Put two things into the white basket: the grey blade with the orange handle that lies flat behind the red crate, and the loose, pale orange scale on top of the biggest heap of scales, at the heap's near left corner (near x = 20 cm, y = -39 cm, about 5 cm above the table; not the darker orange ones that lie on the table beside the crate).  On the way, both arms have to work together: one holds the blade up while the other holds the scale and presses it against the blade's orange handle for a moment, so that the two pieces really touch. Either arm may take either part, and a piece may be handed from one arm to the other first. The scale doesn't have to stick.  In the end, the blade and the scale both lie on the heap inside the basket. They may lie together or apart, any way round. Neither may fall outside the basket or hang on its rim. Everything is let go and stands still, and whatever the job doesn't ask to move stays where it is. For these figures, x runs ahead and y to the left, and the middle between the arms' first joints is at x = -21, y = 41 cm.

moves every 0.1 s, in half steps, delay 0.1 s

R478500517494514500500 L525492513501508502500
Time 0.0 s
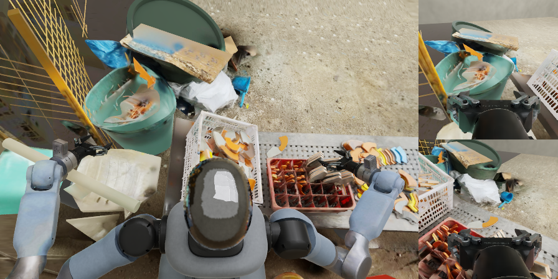C562 R639784381456559568585503553103e617750257 L383743378525559577594503467104e373705232

R456502534485526498500 L552484526503514503500
R456498526491514499500e495502485 L542486521502512501500
R454492529491516499493e498500492 L544486520501512502500e482464524
R455504531482528497493 L554484527501516504500e479456534
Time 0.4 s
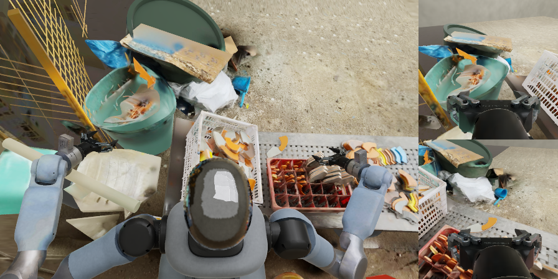C562 R633784386466564569592507539103e616750255 L391740382530558576592504460104e371704236

R454496527491514499494 L541490519501512504500
R457518517480520496494e608324475 L541490517501512502495
R443528519476526497500 L553484523503514503495
R454520512482516495500e561370529 L543486518503512503500
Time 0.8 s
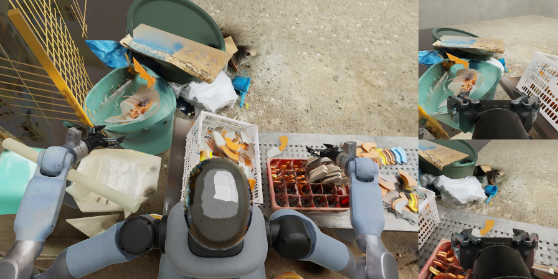C562 R627782393477568569597509523095e629729251 L400738386536558573587507452102e368698242

R450516513482518495495e542406550 L543486518501512504500e488476529
R449512526480526498500 L555484523502516506500e486474542
R454502520489514497500 L543490516501512504500
R460498527491516497495 L542490514501512504495
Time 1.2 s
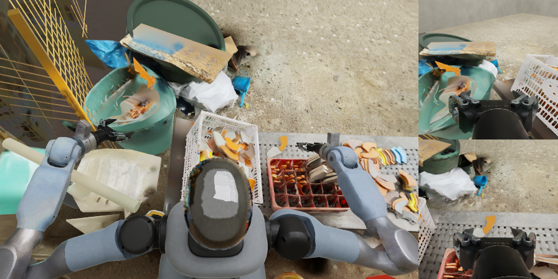C562 R618785397489577563599509506089e638710262 L410735391541559570582510444099e365695249

R452502534485526498500e509234679 L556486520503516503495
R463490528491514497500e500244657 L545488516503512503500
R475496527486526496495e474228682 L542488514501510504500
R477496534482540495500e448220713 L558486518502514506500
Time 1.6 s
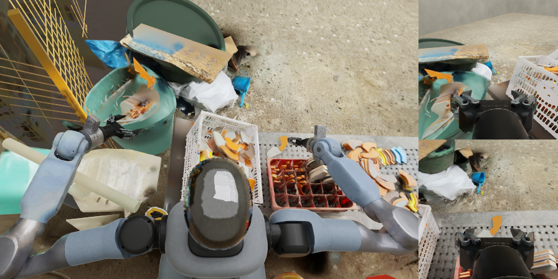C562 R608786402493581559599510497085e641703275 L419734393545559567577512437095e364694256

R482494529484534495500e445228697 L546486515503512503500
R467502535480536496495e422214725 L543488512503512503493
R464510540477542494500e401208744 L557488516502516506493
R476504532481534493500e403214718 L548488513501512504495
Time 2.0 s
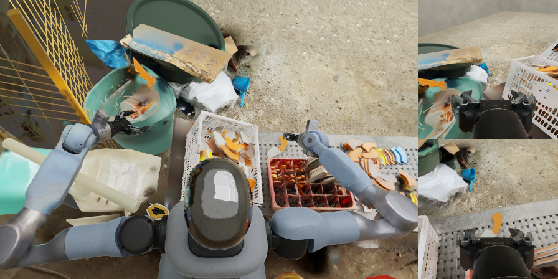C562 R601789406501586552597512479078e639699291 L431731397550560562569515429090e362693265

R487514531479536492500e391226717 L543488512502512506493
R502524529476544491500e380256710 L557488514502514506494
R530512524481540485500e392290667 L547488511503512503500
R569516527483546480500e400346637 L545490509503512503494
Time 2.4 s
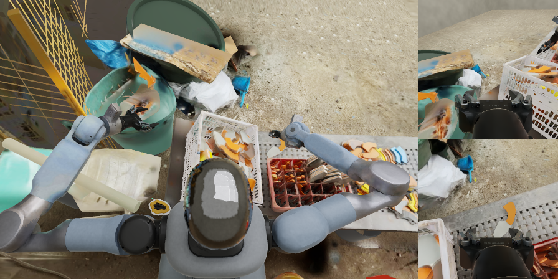C562 R586796408500591541594514469078e633688310 L439730399553561559563518424083e362692273

R584526535484552482500e417424605 L558490512502514508494
R544516528493526490500 L547490509502512506500
R504546505492518502500 L540490507503510503494
R496562501491524505500e493566525 L547492509502512506495
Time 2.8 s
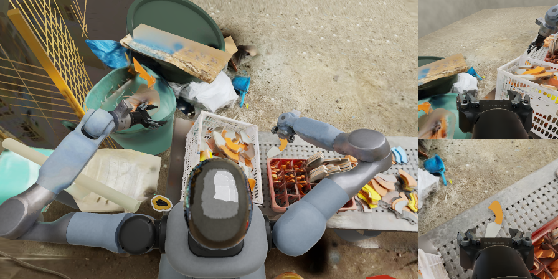C562 R594801412516594530583504445078e620676328 L449729400556562555556521420077e362690282

R497560503491520505500e501580516 L550492508502512506500
R500564500492520507500 L546490507501510504493
R504568499492522507500 L544494507502510506494
R501568498491522505500e494586506 L546492507504512505500
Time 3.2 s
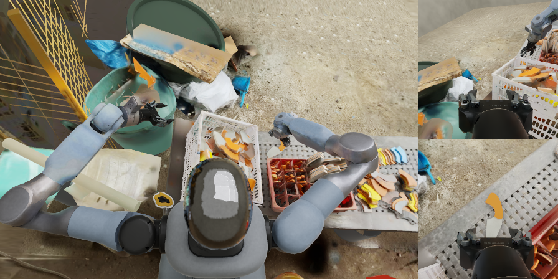C562 R593816411515597521573503432078e619690332 L460728402558564550547524415069e364688290

R500544500493514504500e496566499 L529494506503508503500
R498536501495512504500 L522494504501506502495
R501534502497512503500 L522494504501506502495
R499534498496510501500 L524494503501506504500
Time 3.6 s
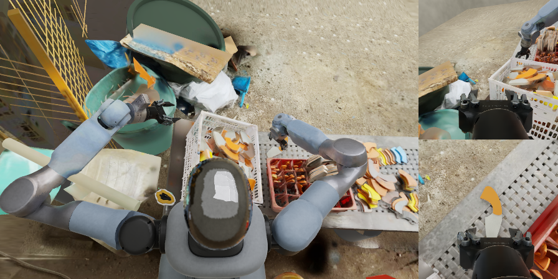C562 R593823411514598516566502425078e618700333 L465727402559565548543525413065e365687295

R502528499496510501500e494538500 L518496503
R500522500497508503500e495536497 L516496504501504502500e505478511
R500520500497506503500 L511496503e505476509
R502516499 L507498504
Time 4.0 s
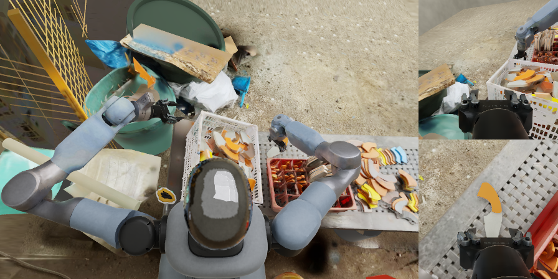C562 R593828411514598513562501421078e616706333 L469727402560566546539526412063e366685299

R498516499498504501500 L509498501501502502500
R498516499499506502500 L511500501
R498514501e495526497 L509500501501502502500
R501508502e499520496 L504500501
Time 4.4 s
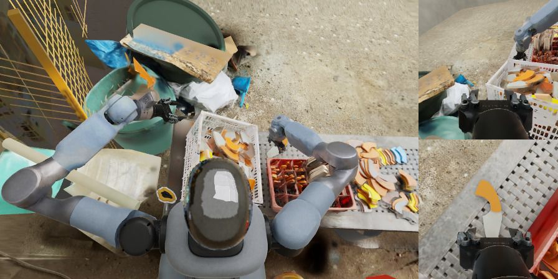C562 R593831411513599511559501420078e615709334 L471726403560566545538526411063e367683301

R499504498 Le502488499
Le501488498
hold
hold
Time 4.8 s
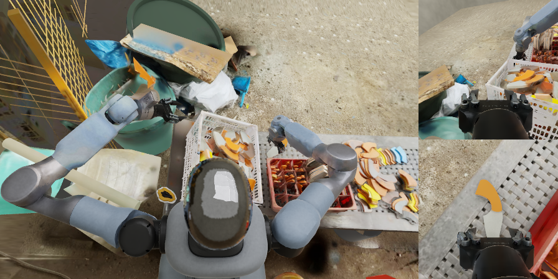C562 R593832411513599511559501419078e615711333 L471726403560566545538527411063e367682301

hold
hold
R511520501498500499500
R516536504
R513534502e492542494
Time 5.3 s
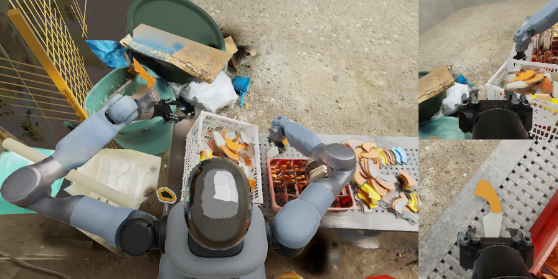C562 R594834411513599510559500419078e615712333 L471726403560566545538527411063e367682301

R509528501e494546487
R502526499
R502524499
R497512503
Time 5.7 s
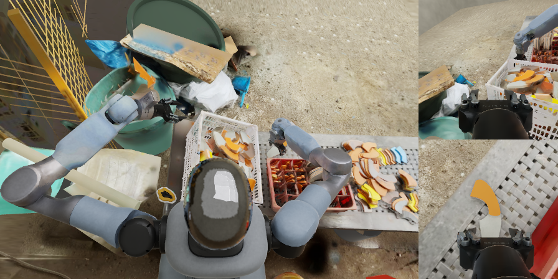C562 R596840411514599510559500419078e613719332 L471726403560566545538527411063e367682301

R497510503e494536487
R497512503e493544483
R491520499
R494514500
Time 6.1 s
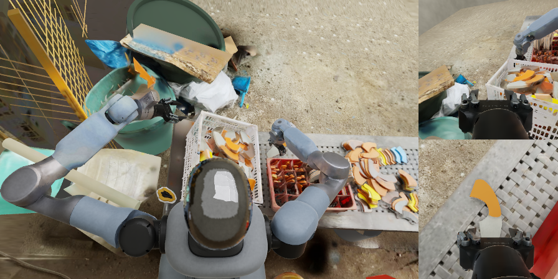C562 R597842411514599510559500419078e613724330 L471726403560566545538527411063e367682301

R495510504
R497510503e491528492
R494508502498500501460e493526492
R493506496499502502460
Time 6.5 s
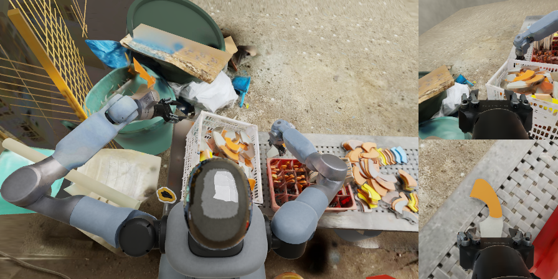C562 R597844411514599510559499419073e612727329 L471726403560566545538527411063e367682301

R494500502501500502460
R496500501501500502460
R496500501500500500460
R498500501500500500460
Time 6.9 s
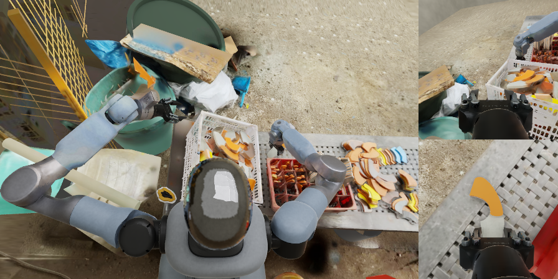C562 R596845411513599509559499419053e611728329 L471726403560566545538527411063e367681301

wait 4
R497482505 L520502496501510502500
R497464511 L539506492501518502500
R498438515 L541508492501518504500
R500426513e519490486 L533510492501514504500
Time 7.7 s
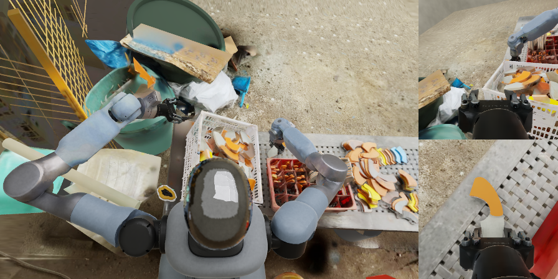C562 R596840412514599508559499419053e612727329 L476727402562567541530528409063e369680304

R498424513e518494484 L531508491501514502500
R491428511 L531510491501514502500e513476521
R494428508502496501490 L529510493501514502500e515472523
R495424512504494501490 L527506494501514504500
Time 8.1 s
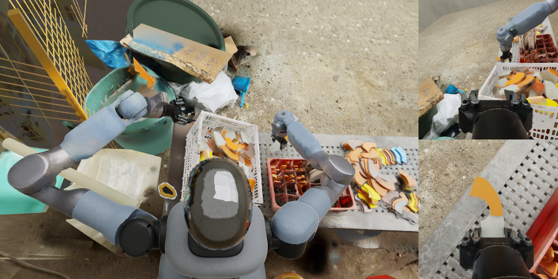C562 R596826413514599509559499419053e615724327 L483728400566567535520529406063e371678309

R492424509506490498490 L527506494501514504500
R488424508507484496490 L531506493501514504500
R490424507507482496490 L531508493501512504500
R487426506509478495490 L536510489501514504500
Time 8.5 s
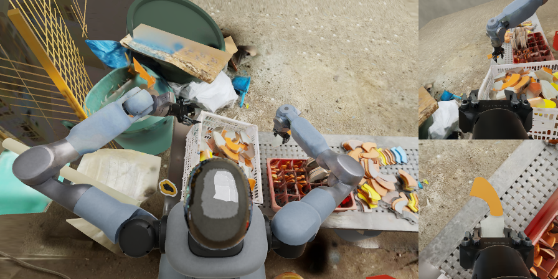C562 R596812414515598513565500424053e620718325 L489729399567568529510531405063e375674314

R487422504511474495490 L542512487499518504500
R486442502510480497490 L531510491499514504500
R488442502509478495490 L531510493501512504500
R487434500510472493490 L542514487502516506500
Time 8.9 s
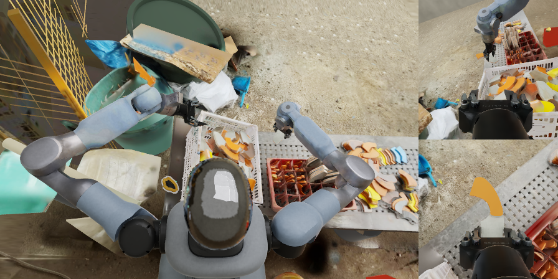C562 R594799415516596521576502435053e624713321 L497730397568570522499531405063e379672320

R489444504509480495490 L536512487499512504500e525482528
R486446502510480497490 L534512489499510504500e527480527
R487434500511474495490 L541514490502512508500
R490442503509480495490 L536512489502512506500
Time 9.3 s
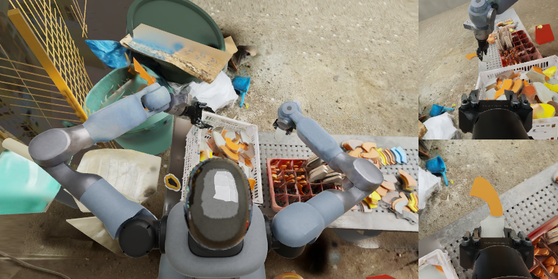C562 R592788415516594529586502448053e628709318 L505733394567572517489531406063e384669326

R487446504509480495490e515464487 L534512489502510506500
R488446502509478495490e516460483 L533514490500508506500
R492444500509480495490 L535514485500510506500
R492468500506488498490 L519508494501504504500
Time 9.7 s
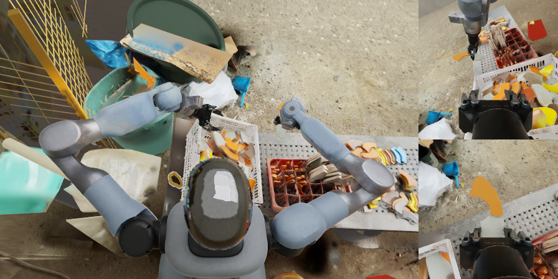C562 R591776415514592538593501463053e631703314 L513735392565575512480532407063e390667332

R494476500506490498490 L515506495501504504500
R494472502505490496490 L517508493
R494470502503490497490e506470494 L519506492501504502500
R494474502504492499490e506468494 L515506493501504502500
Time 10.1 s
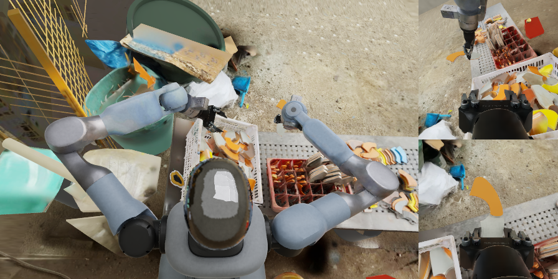C562 R589772415513590541595501468053e632701312 L516736391564576511478532408063e393666334

R500478500504492499490 L513504494
R498482499504492499490 L511504495499502502500
R496482499504494499490 L511504496
R496482499504494499490 L511502496501502502500
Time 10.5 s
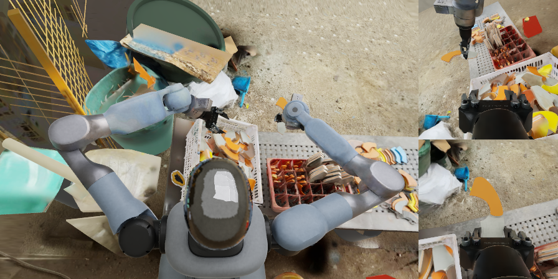C562 R589768415512589543596500473053e633697311 L518737390563577510476531408063e395666336

R496484501502494499490e501478498 L510502497
R499490502e500480500 L506500498
R501494502
hold
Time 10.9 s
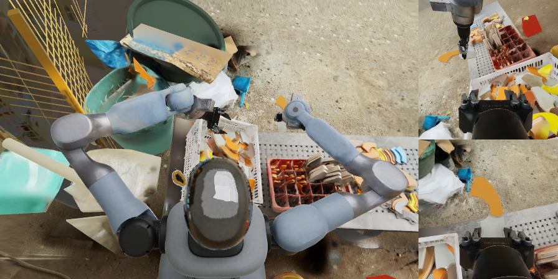C562 R589766416511589544597500476053e633694310 L519738390562578510475532408063e396665337

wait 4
R492496502502498499490e499498502
R471490509504490499490e497490509
R440480514508480500490e493480517
R407470518512470498490e489468524
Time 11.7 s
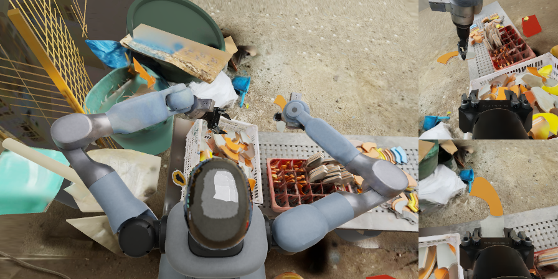C562 R585765417509588547598501480053e633693311 L519738389562578510475532409063e396665337

R388462516515462495490e485456527
R374458505515456495490e482444529
R370460492515452493490e480432525
R375462475514448490490e477422520
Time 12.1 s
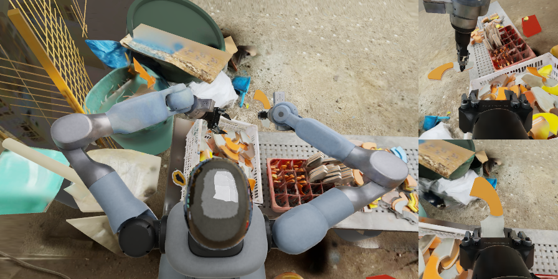C562 R562757419496583556600499508053e630683316 L519738389562578510475532409063e396665337

R384470456511446488490e474414512
R402480440506448486490e474408504
R428492428503452482490e471404494
R453498420500454479490e471404482
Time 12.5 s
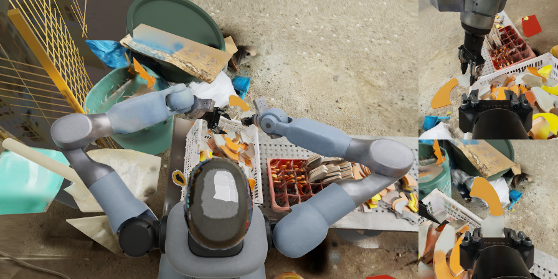C562 R540752411481580557589490543053e625666317 L519738389562578510475532409063e396665337

R478506415496460480490e472408471
R497510415494466481490e472414465
R513512421494472481490e473424460
R522510428493478483490e478434461
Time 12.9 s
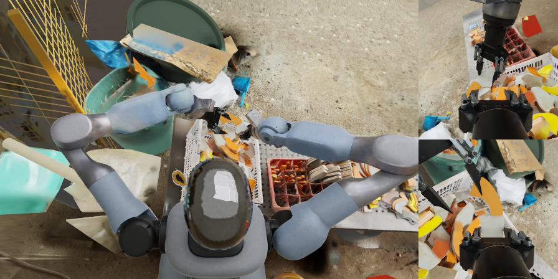C562 R536754394478585549572481566053e620649312 L519738389562578510475532409063e396665337

R526510440493484485490e481448464
R524506455495490489490e485462471
R514504471496494495490e490478482
R505502490e496490493
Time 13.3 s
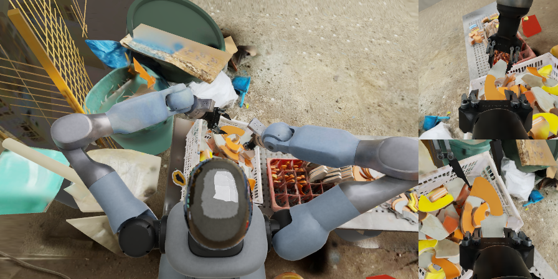C562 R540755383480588542563479574053e617639306 L519738389562578510475532409063e396665337

hold
hold
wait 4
L519520500
L535538500
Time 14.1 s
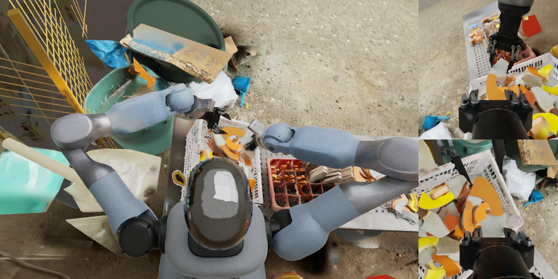C562 R541755382480588542563478575052e616638305 L521739390562577510475532409063e397666338

L527534498
L520528502
L521528506499500498500
L523530499
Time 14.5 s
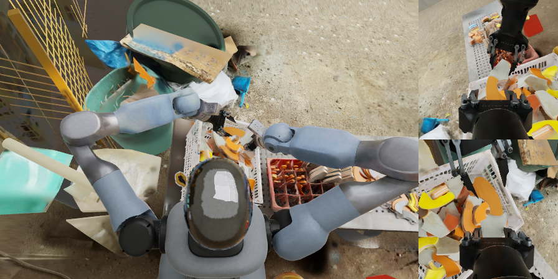C562 R541756382480588542563478575052e616638305 L526744389563577510475532409063e400668341

L513522502
L511516503
L510516505
L509516503
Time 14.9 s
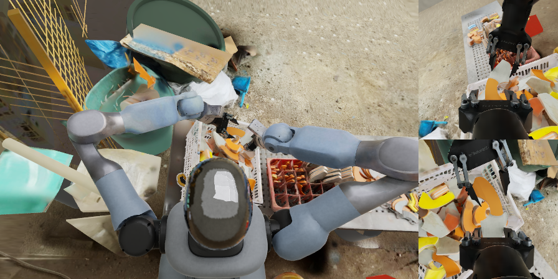C562 R541756382480588542563478575052e616638305 L529748389563577509475532409063e403670344

L507516504
L507512502
L507514502
L507514504
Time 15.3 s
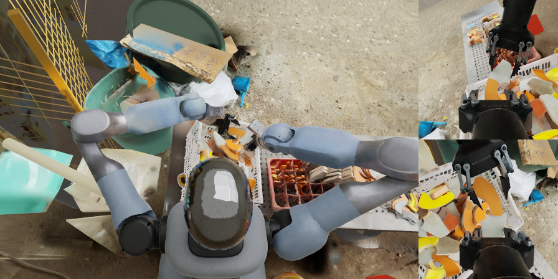C562 R541756382480588542563478575052e616638305 L531750390563577509474532409063e405671345

L505510503500498500460
L501504502500498500460
L500502500498500501460e504490499
L499500502500500500467e504490499
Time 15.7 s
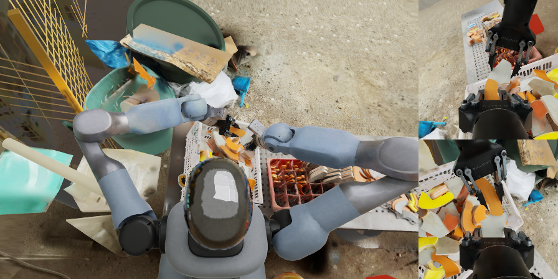C562 R541755383480588542563478575052e616638305 L532751390563577509475531408034e405672346

L499500502500500500467
L499500502500500500467
hold
hold
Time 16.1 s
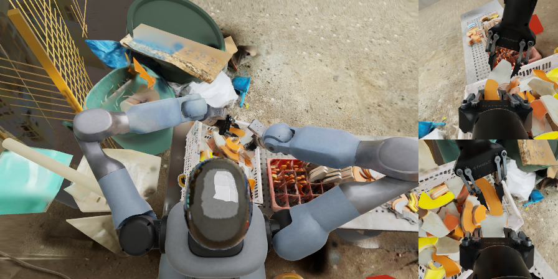C562 R541756382480588542563478575052e616638305 L532752389563577508475531408034e406671346

hold
L499500504
hold
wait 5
R500500500500500500519
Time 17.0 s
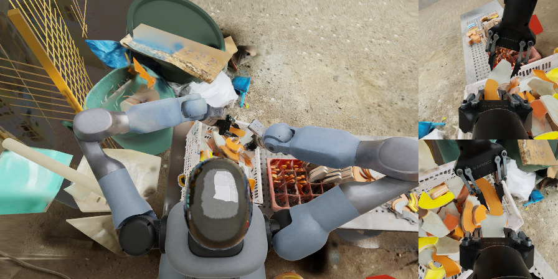C562 R541756382480588542563478575052e616638305 L532752389563577508474531408034e406671346

R500500500500500500519
R500500500500500500517
R502500501499500498506 L501500496
L501500496
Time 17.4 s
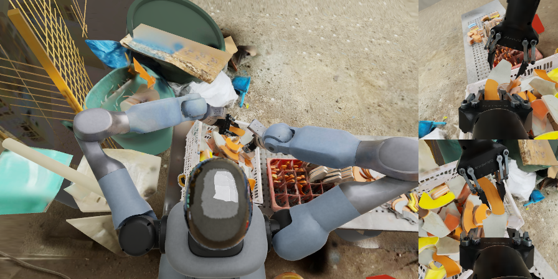C562 R541756382480589542563478575070e616638305 L532751391563577509475531408034e406671346

L501500496
hold
hold
R506482492
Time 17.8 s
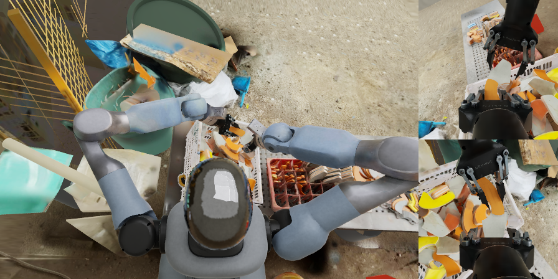C562 R541756382481589542562478575070e616637304 L532752390563577509475531408034e406671346

R509464483
R508440479502500501479e490458432
R509430476502500501479e477444419
R509452489504500499484
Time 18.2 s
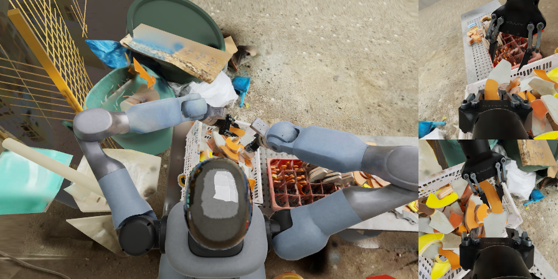C562 R542747378480589541562479575060e616634297 L532752390563577509475531408034e406671346

R506484498502500499495
hold
hold
hold
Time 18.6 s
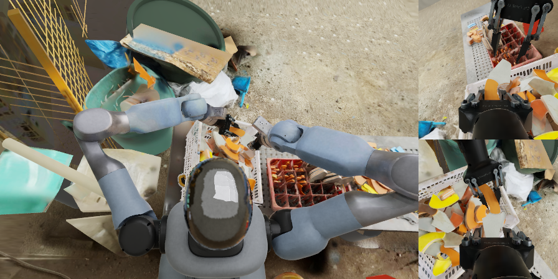C562 R543743378480588542562478575050e614631291 L532752390563577509475531408034e406671346

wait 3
R502500506501502502500e502502501
R512496526499506504500e507508504
R525492553501510510500e515518508
R545490580502514514500e522528512
R570492600503520516500e529536514
R602498613503526516500e534544515
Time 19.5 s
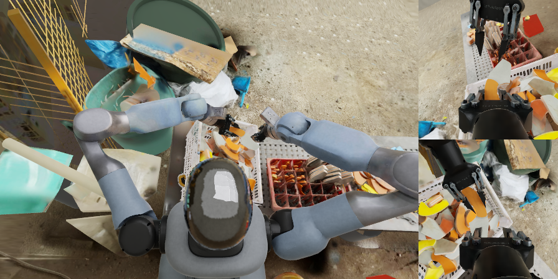C562 R549742389477587544569482570049e618635293 L532752390563577509475531408034e406671346

R634510616503530516500e538552514
R668524612501532516500e539558511
R703542595500534513500e540564507
R734560573499538509500e539566503
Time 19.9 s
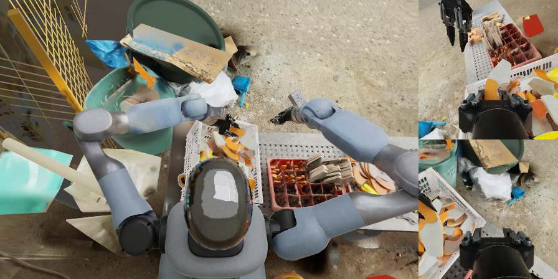C562 R577745410476584549582490556049e625646295 L532752390563577509475531408034e406671346

R755580539495540506500e537568499
R771596503492540502500e536570493
R774604464489538499500e533570490
R769608428486536496500e527566485
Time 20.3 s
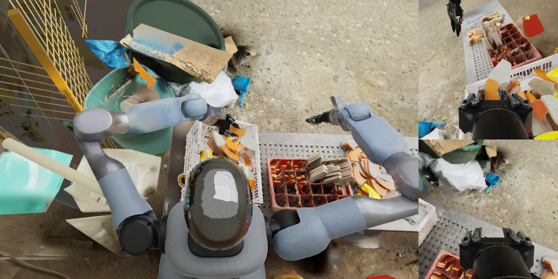C562 R634765413488586550595496530049e633661293 L532752390563577509475531408034e406671346

R751604398484534495500e524560482
R730596375483532493500e519556482
R703584365483528493500e517550480
R668568367483522493500e513542481
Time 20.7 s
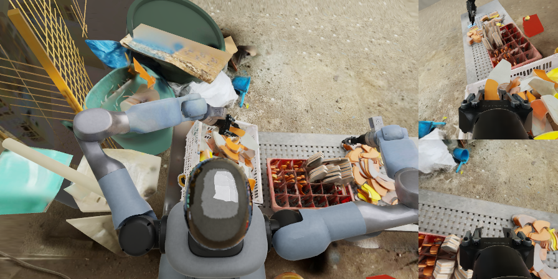C562 R674783393499591542599495513049e637671290 L532751390563577509475531408034e406671346

R633550382485518492500e510534484
R595534408490514495500e507524488
R555518446493508498500e504514493
R525506478e501506498
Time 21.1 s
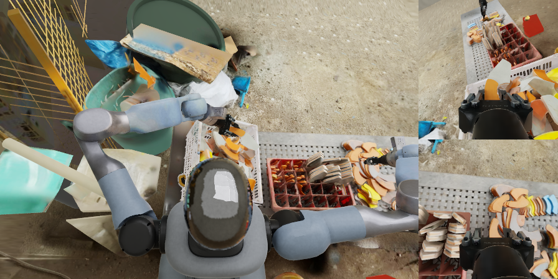C562 R698792371507594533600492502049e639677287 L532751390563577509475531408034e406671346

R508498498
hold
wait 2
R504530499506506498500
R505560496512510498500
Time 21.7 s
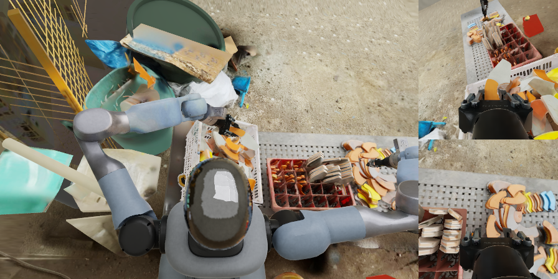C562 R700793370508594533600491500049e640679286 L532751390563577509475531408034e406671346

R497570490509508501500
R500566492508508500500
R506562498510508497500
R503564491508508498500
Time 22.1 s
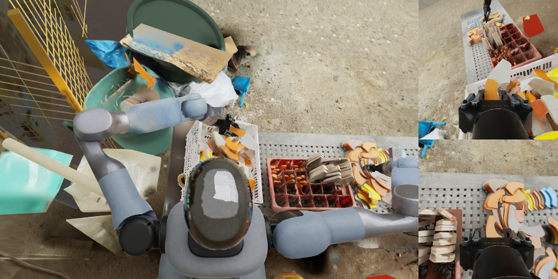C562 R701806370511591540599492492049e640684286 L532751390563577509475531408034e406671346

R504540493
R503530495502502499500
R503526503506504498500
R503532497
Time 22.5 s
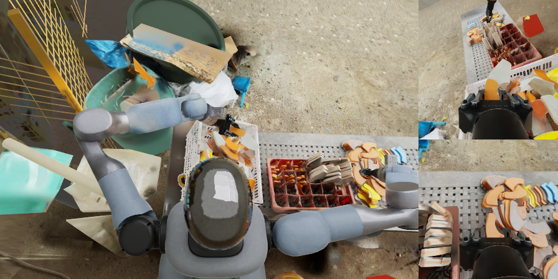C562 R702815368513589543599491488049e640687291 L532751390563577509475531408034e406671346

R499526498502502499500
R499520502504502499500
R502518499
R500516500502502499500
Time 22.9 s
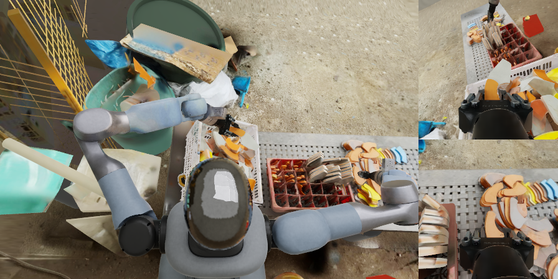C562 R702819368514588545599491486049e639688293 L532751390563577509475531408034e406671346

R499514504
R501514502502502499500
R501510504
R501506504
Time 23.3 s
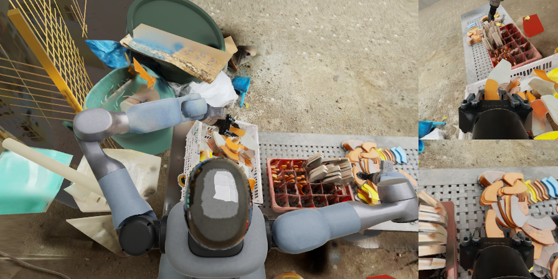C562 R702822367515588546598492484049e639690295 L532751390563577509475531408034e406671346

R499502504
R497500505
R499500504
R499500504
R497500505
R497498505
R497498505
R497500505
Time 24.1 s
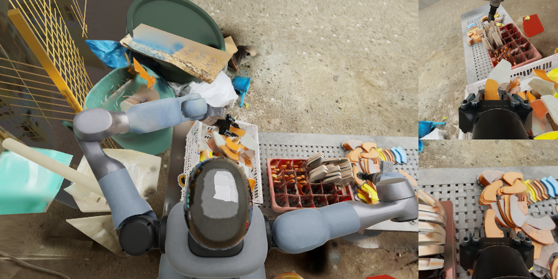C562 R702822368515588546598491484049e639690296 L532751390563577509475531408034e406671346

hold
hold
hold
hold
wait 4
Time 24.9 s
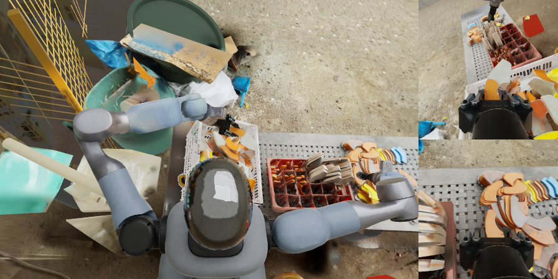C562 R702822368515588546598491484049e638691297 L532751390563577509475531408034e406671346

hold
R503520516
R504534528502498499500
R505532522
R513526509
R512522511
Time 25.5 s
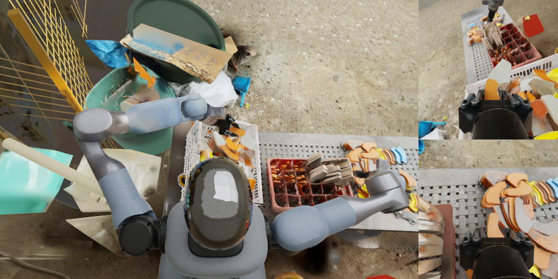C562 R702828373515587547598492485049e636696304 L532751390563577509475531408034e406671346

R507520515
R509514508
R507512504
R505512503
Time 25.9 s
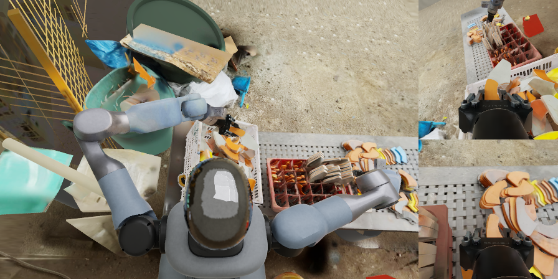C562 R703831375515587547598491485049e634702308 L532751390563577509475531408034e406671346

R503514503
R503508503
R503504503
R502504501
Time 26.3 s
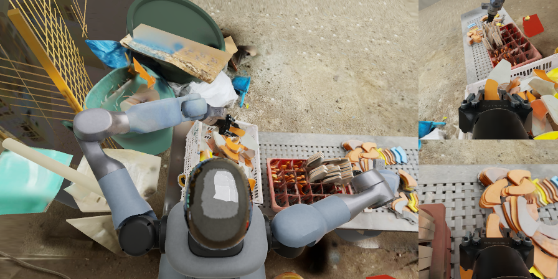C562 R703834376515587547598491485049e633705309 L532751390563577509475531408034e406671346

R501506502
R501506502
R501502502500498500460
R502500499500498500460
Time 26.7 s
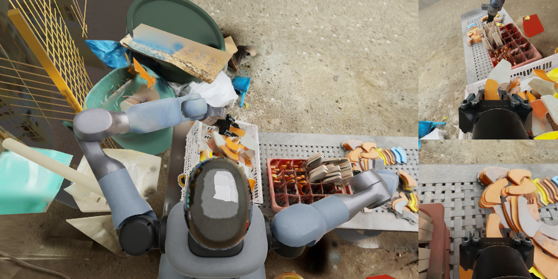C562 R703835376515587547598491485045e632707310 L532751390563577509475531408034e406671346

R502498499500500500461
R500498500500500500468
R501498502500500500468
R502498499500500500468
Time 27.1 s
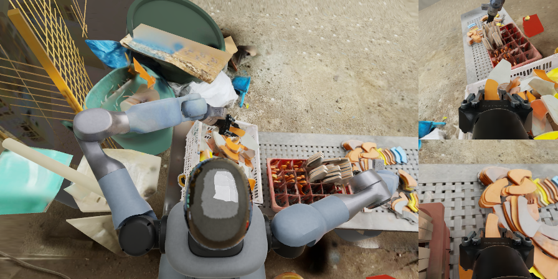C562 R703835376515587547599491485033e632707310 L532751390563577509475531408034e406671346

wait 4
R500490500
R500480500
R502448506500498500490
R503422510500494500490
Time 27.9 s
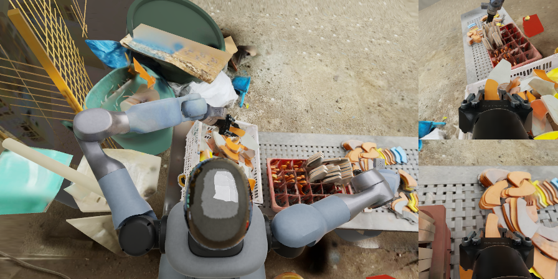C562 R703832376514587546599491486033e633703309 L532751390563577509475531408034e406671346

R505400517504494501490
R501398518505494503490
R500396521505492503490
R499394523504492501490
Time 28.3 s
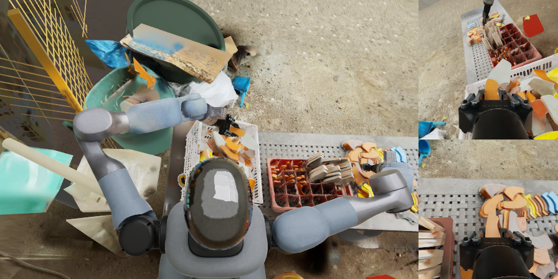C562 R705813378512587548599491492033e637690301 L532751390563577509475531408034e406671346

R501392523504492501490
R497392524505492503490
R499434517504496501490
R499476509
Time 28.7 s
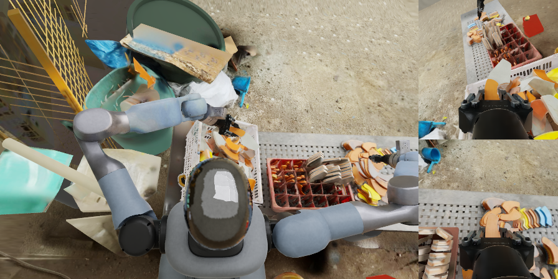C562 R705793382509586550600491498033e639682292 L532751390563577509475531408034e406671346

R499504496
R501504496
hold
hold
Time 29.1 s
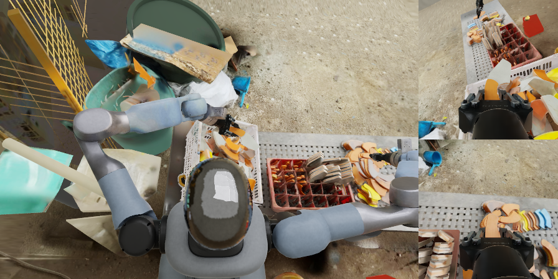C562 R705792383509586551600491498033e639681291 L532751390563577509475531408034e406671346

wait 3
R492500507501498502490e499498504
R464494532501494504490e497494509
R424482567504488505490e495484516
R379466602508482506490e490472522
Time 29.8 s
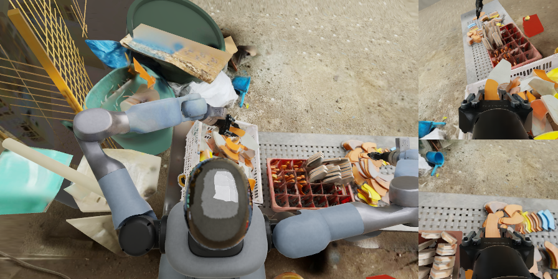C562 R700791386506586551600493500033e639680292 L532751390563577509475531408034e406671346

R338454621509474508490e487464525
R302442625509468510490e485458527
R276424623509464508490e481450527
R251408608508460506490e478440523
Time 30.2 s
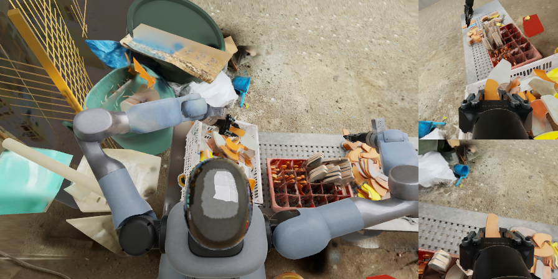C562 R668782409493583556598497517033e636673297 L532751390563577509475531408034e406671346

R233394586509456503490e473432521
R228390554510454499490e471428513
R227392518509454495490e468424506
R235398483505452490490e464422498
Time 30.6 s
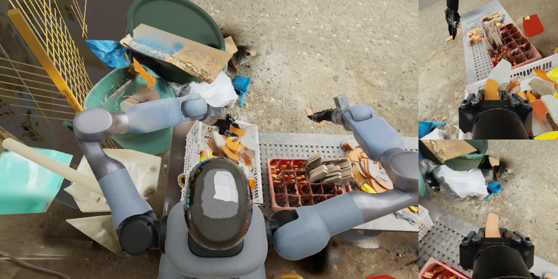C562 R617761424476579556589495545033e631659300 L532751390563577509475531408034e406671346

R255408450506452486490e462422493
R282422424507454481490e461424483
R311442403504456480490e459428477
R341458392506460477490e460432472
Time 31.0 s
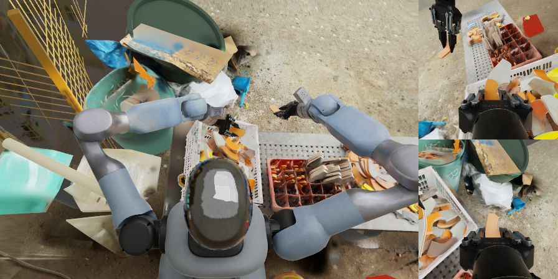C562 R566742412468581550567482572033e622643297 L532751390563577509475531408034e406671346

R374474388505466475490e461440468
R402488390503470476490e465448469
R428496401502474479490e470458470
R450500417503478482490e475466472
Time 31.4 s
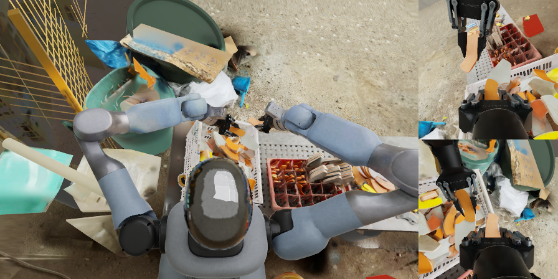C562 R546738391472584546546470583033e616632292 L532751390563577509475531408034e406671346

R467502439502484487490e481474479
R483504464501492491490e488484487
R493502485e494494495
R496500495
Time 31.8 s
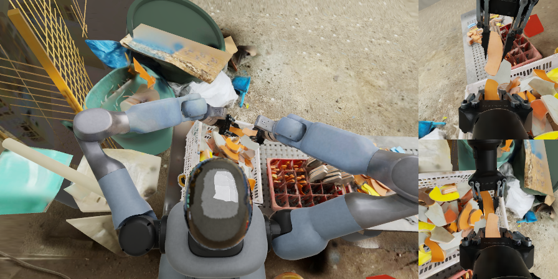C562 R542739384474585545538466586033e613629289 L532751390563577509475531408034e406671346

hold
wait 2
R498516507
R497530511
R499536509e468480531
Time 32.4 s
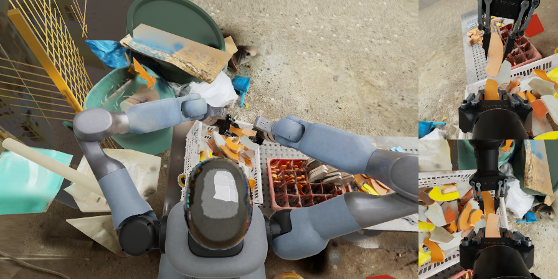C562 R542740384474585546538465586033e612628290 L532751390563577509475531408034e406671346

R499528509e463476524
R504524507
R502520506
R500514506
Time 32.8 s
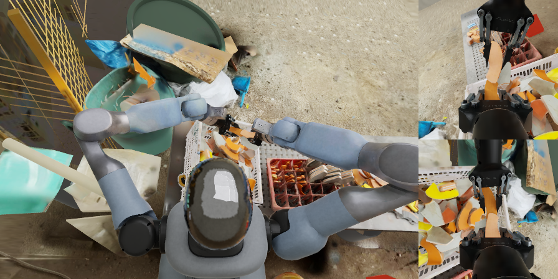C562 R541745385474585546538466586033e608626295 L532751390563577509475531408034e406671346

R500514506e483492513
R500514506e482492516
R502516506
R501512504
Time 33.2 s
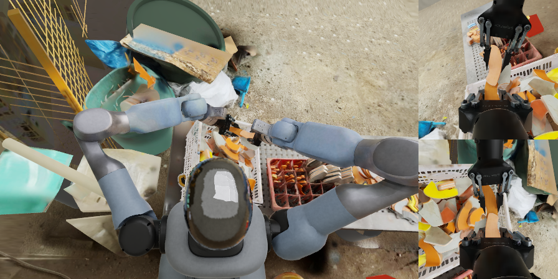C562 R541748386474585546538466586033e606625298 L532751390563577509475531408034e406671346

R501506504
R501504502
hold
hold
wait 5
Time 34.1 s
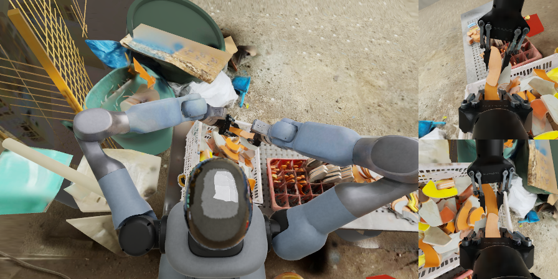C562 R541749387474585545538466586033e606625298 L531752390563577509475531408034e406671346

hold
R504492493
R506484486
R504484474498500507490
R502488466496498514490 L498502501
R498500465493498519490 L497510503497484503490
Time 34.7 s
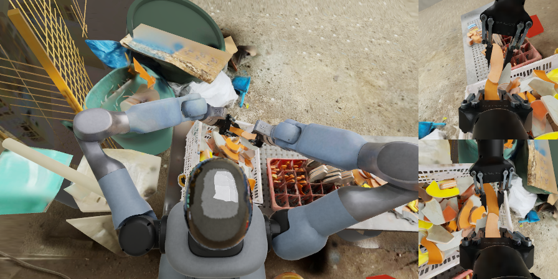C562 R543747383471585544539468586033e609627294 L532751390563577508475531408034e406671346

R494508468491498519490 L495516506494470506490
R494512468492498521490 L498520499492468509490
R494510473492500521490 L499520498492470509490e521480506
R493512471492500521490 L499520498492470507490e527472506
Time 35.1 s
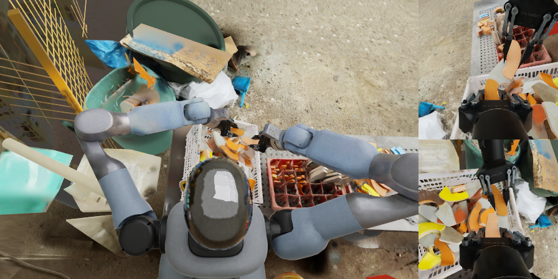C562 R542750377459582539542479588033e617633288 L532754391557580518495525403034e408671347

R493512471494498521490 L491522505492468509490
R493512471492498521490e547554475 L491522505492468509490
R491514471492498521490e549560477 L498520501492468509490e533482511
R490520474492500521490 L500520500492468509490e547460509
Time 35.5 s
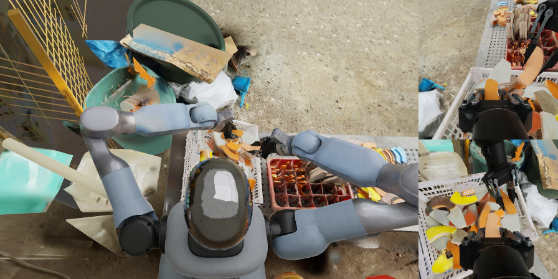C562 R541752372448578535543489590033e624640285 L531758392548584525515519403034e412668348

R487528471492500521490 L494520506495470510490
R485540471493500519490 L490520509493468511490
R480550470495498516490e534564508 L492520507492468509490e552462505
R478556475495498512490e532568515 L493518511494468508490
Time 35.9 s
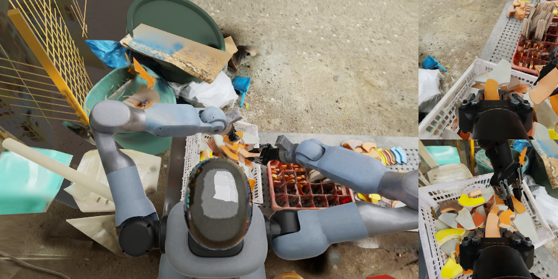C562 R539759366438572531543498590033e630650285 L531761391537588529537514408034e421663350

R476556482497500509490 L489518512495468510490
R475554487 L492522509492468509490e563464502
R476552489 L494524508492470509490e566460499
R483532493 L488514516499480509490
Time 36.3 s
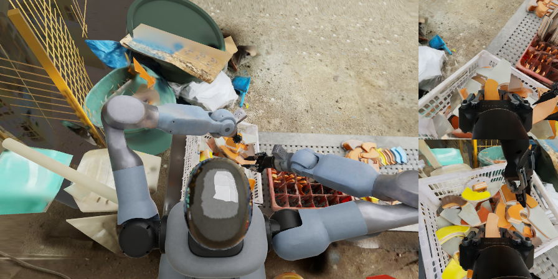C562 R535771363435570530543501590033e635661289 L531765391526592530557511418034e431657351

R488520495e511534503 L490522509501490504490
R489516499e511534501 L490530503501494502490
R491516497 L489538493
R493512498 L492532494499496502490
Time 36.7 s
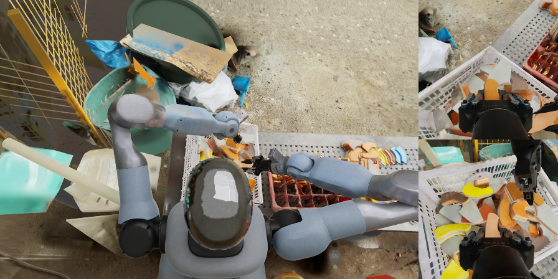C562 R533776362435570529543502590033e636667292 L530769392521592532562512423034e437656351

R494508500 L491526497e511504503
R494506500 L493522498
R494506500 L491518499499498502490
R494504500 L494518500
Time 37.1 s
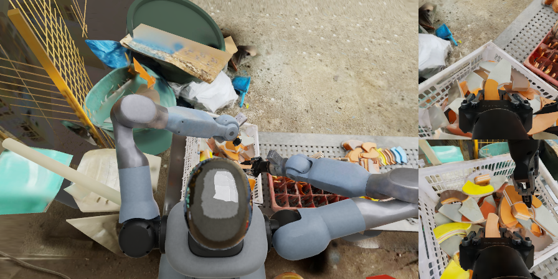C562 R532779362435570529543502590033e636668294 L529774391520593531564512424034e438657352

R496504499 L494518500499496502490
R496504499 L494516502
L496510501
R496498501 L495506504
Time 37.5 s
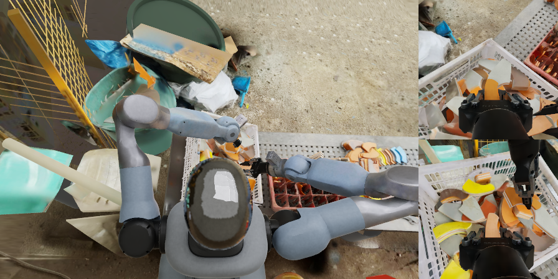C562 R531780361435570529543502590033e635668296 L529776391519593531565512425034e439658353

R497496503 L495504504
R499496502 L495504504
R499496502 L494504502
R498496501 L494504502
R498496501 L496502501
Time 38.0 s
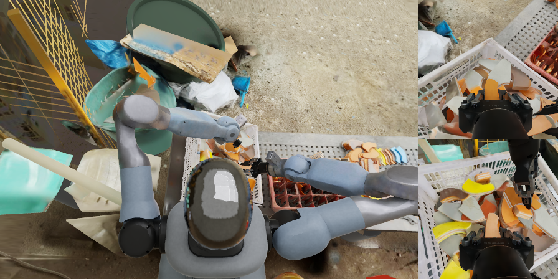C562 R531780361435570529543502590033e635668296 L529776391519593531565512425034e439658353

R496496501 L496502501
R496494501 L496502501
R496494501
R498496501
R498496501
R498496501
R496496501
R496496501
R498496501
hold
R498496501
R498496501
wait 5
R498504499 L500504500
R498510499 L500510500
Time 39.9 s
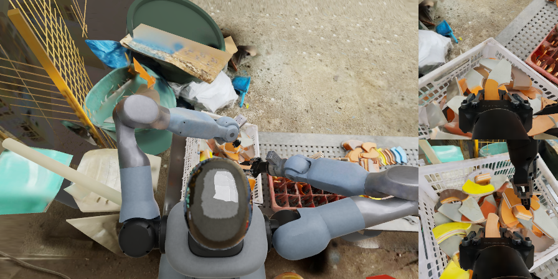C562 R531780361434569529543502590033e635668296 L528777391519593531565512425034e439659353

R500514500 L500514500
R501514502 L502514501
R501514502 L502512501
R501514502 L502512501e494520506
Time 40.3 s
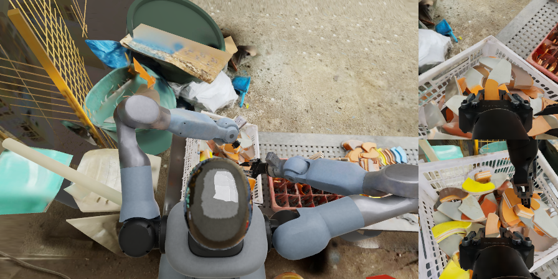C562 R531783361434569529543502590033e635669298 L528780391518593531565512425034e439661354

R502514501 L502512501e492522507
R501512502 L504512499
R501512502 L503512497
R500500500 L500500500
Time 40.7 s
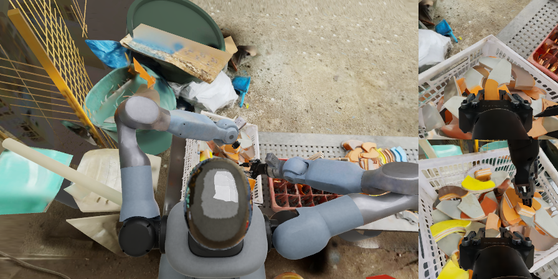C562 R530784361434569529543502590033e635670300 L528781392519593532565512425034e439663355

R500500500 L500500500
hold
hold
hold
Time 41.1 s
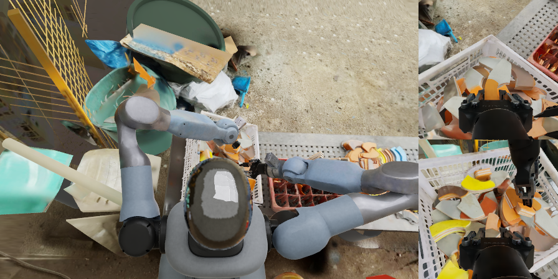C562 R530784362434569530543502590033e634670300 L529781392519593531565512425034e439663355

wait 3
R500500500501500502517 L500500500502500499520
R500500500501500502517 L500500500502500499520
R502500499500500500515 L499500498500500500518
R500500500500500500506 L500500500500500500506
hold
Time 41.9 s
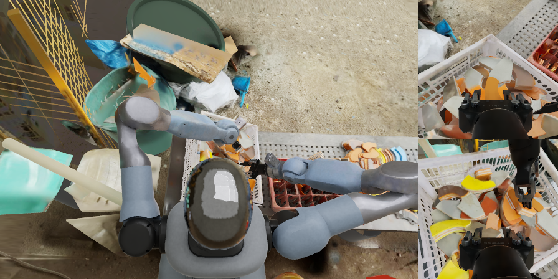C562 R530784361434569530543502590049e635670300 L528781392519593531565512425052e439663355

hold
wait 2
R511480496 L497476497
R524460490 L493454492
R533440505 L489428491
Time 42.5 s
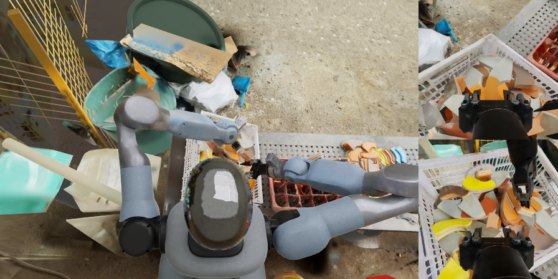C562 R532782360434569529543502590049e635669296 L528779391518593531565512425052e438661354

R536428521 L484418490
R541418544e495462456 L474404496
R546418555e489456472 L467398495
R548416563 L466392498
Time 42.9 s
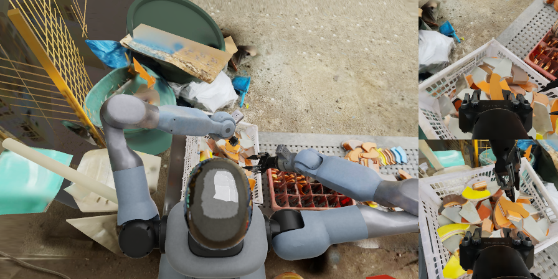C562 R539768364433569528542504591049e637664284 L522763389518593531565512425052e431652348

R548418563 L465394496e464422436
R531452541 L481432500e484442455
R514484519 L491474505
L497502497
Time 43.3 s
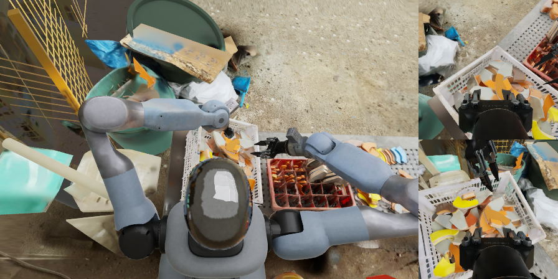C562 R545756373434569530543502590049e634658282 L517747389519593532565513425052e425640339

hold
hold
hold
hold
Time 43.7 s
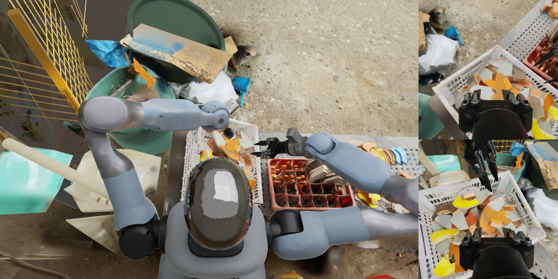C562 R546756373434569530543502590049e634658282 L517748388519593532565513425052e425640339

hold
hold
hold
hold
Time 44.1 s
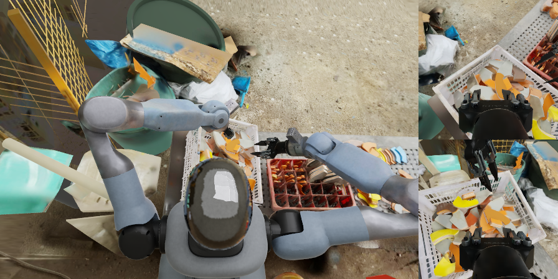C562 R546756373434569530543502590049e634658281 L517748388519593532565513425052e425640339

hold
hold
hold
hold
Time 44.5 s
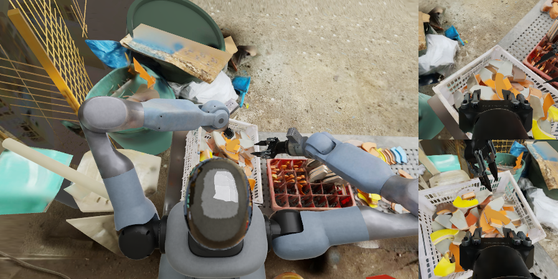C562 R546756373434569530543502590049e634658281 L517748388519593532565513425052e425640339

hold
hold
hold
hold
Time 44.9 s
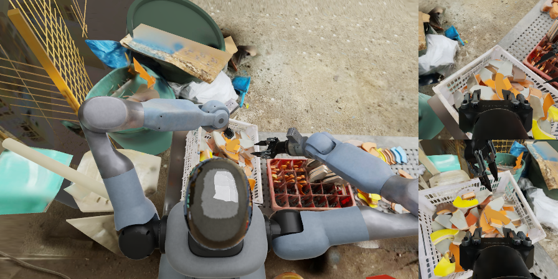C562 R546756373434569530543502590049e634658281 L517748388519593532565513425052e425640339

done
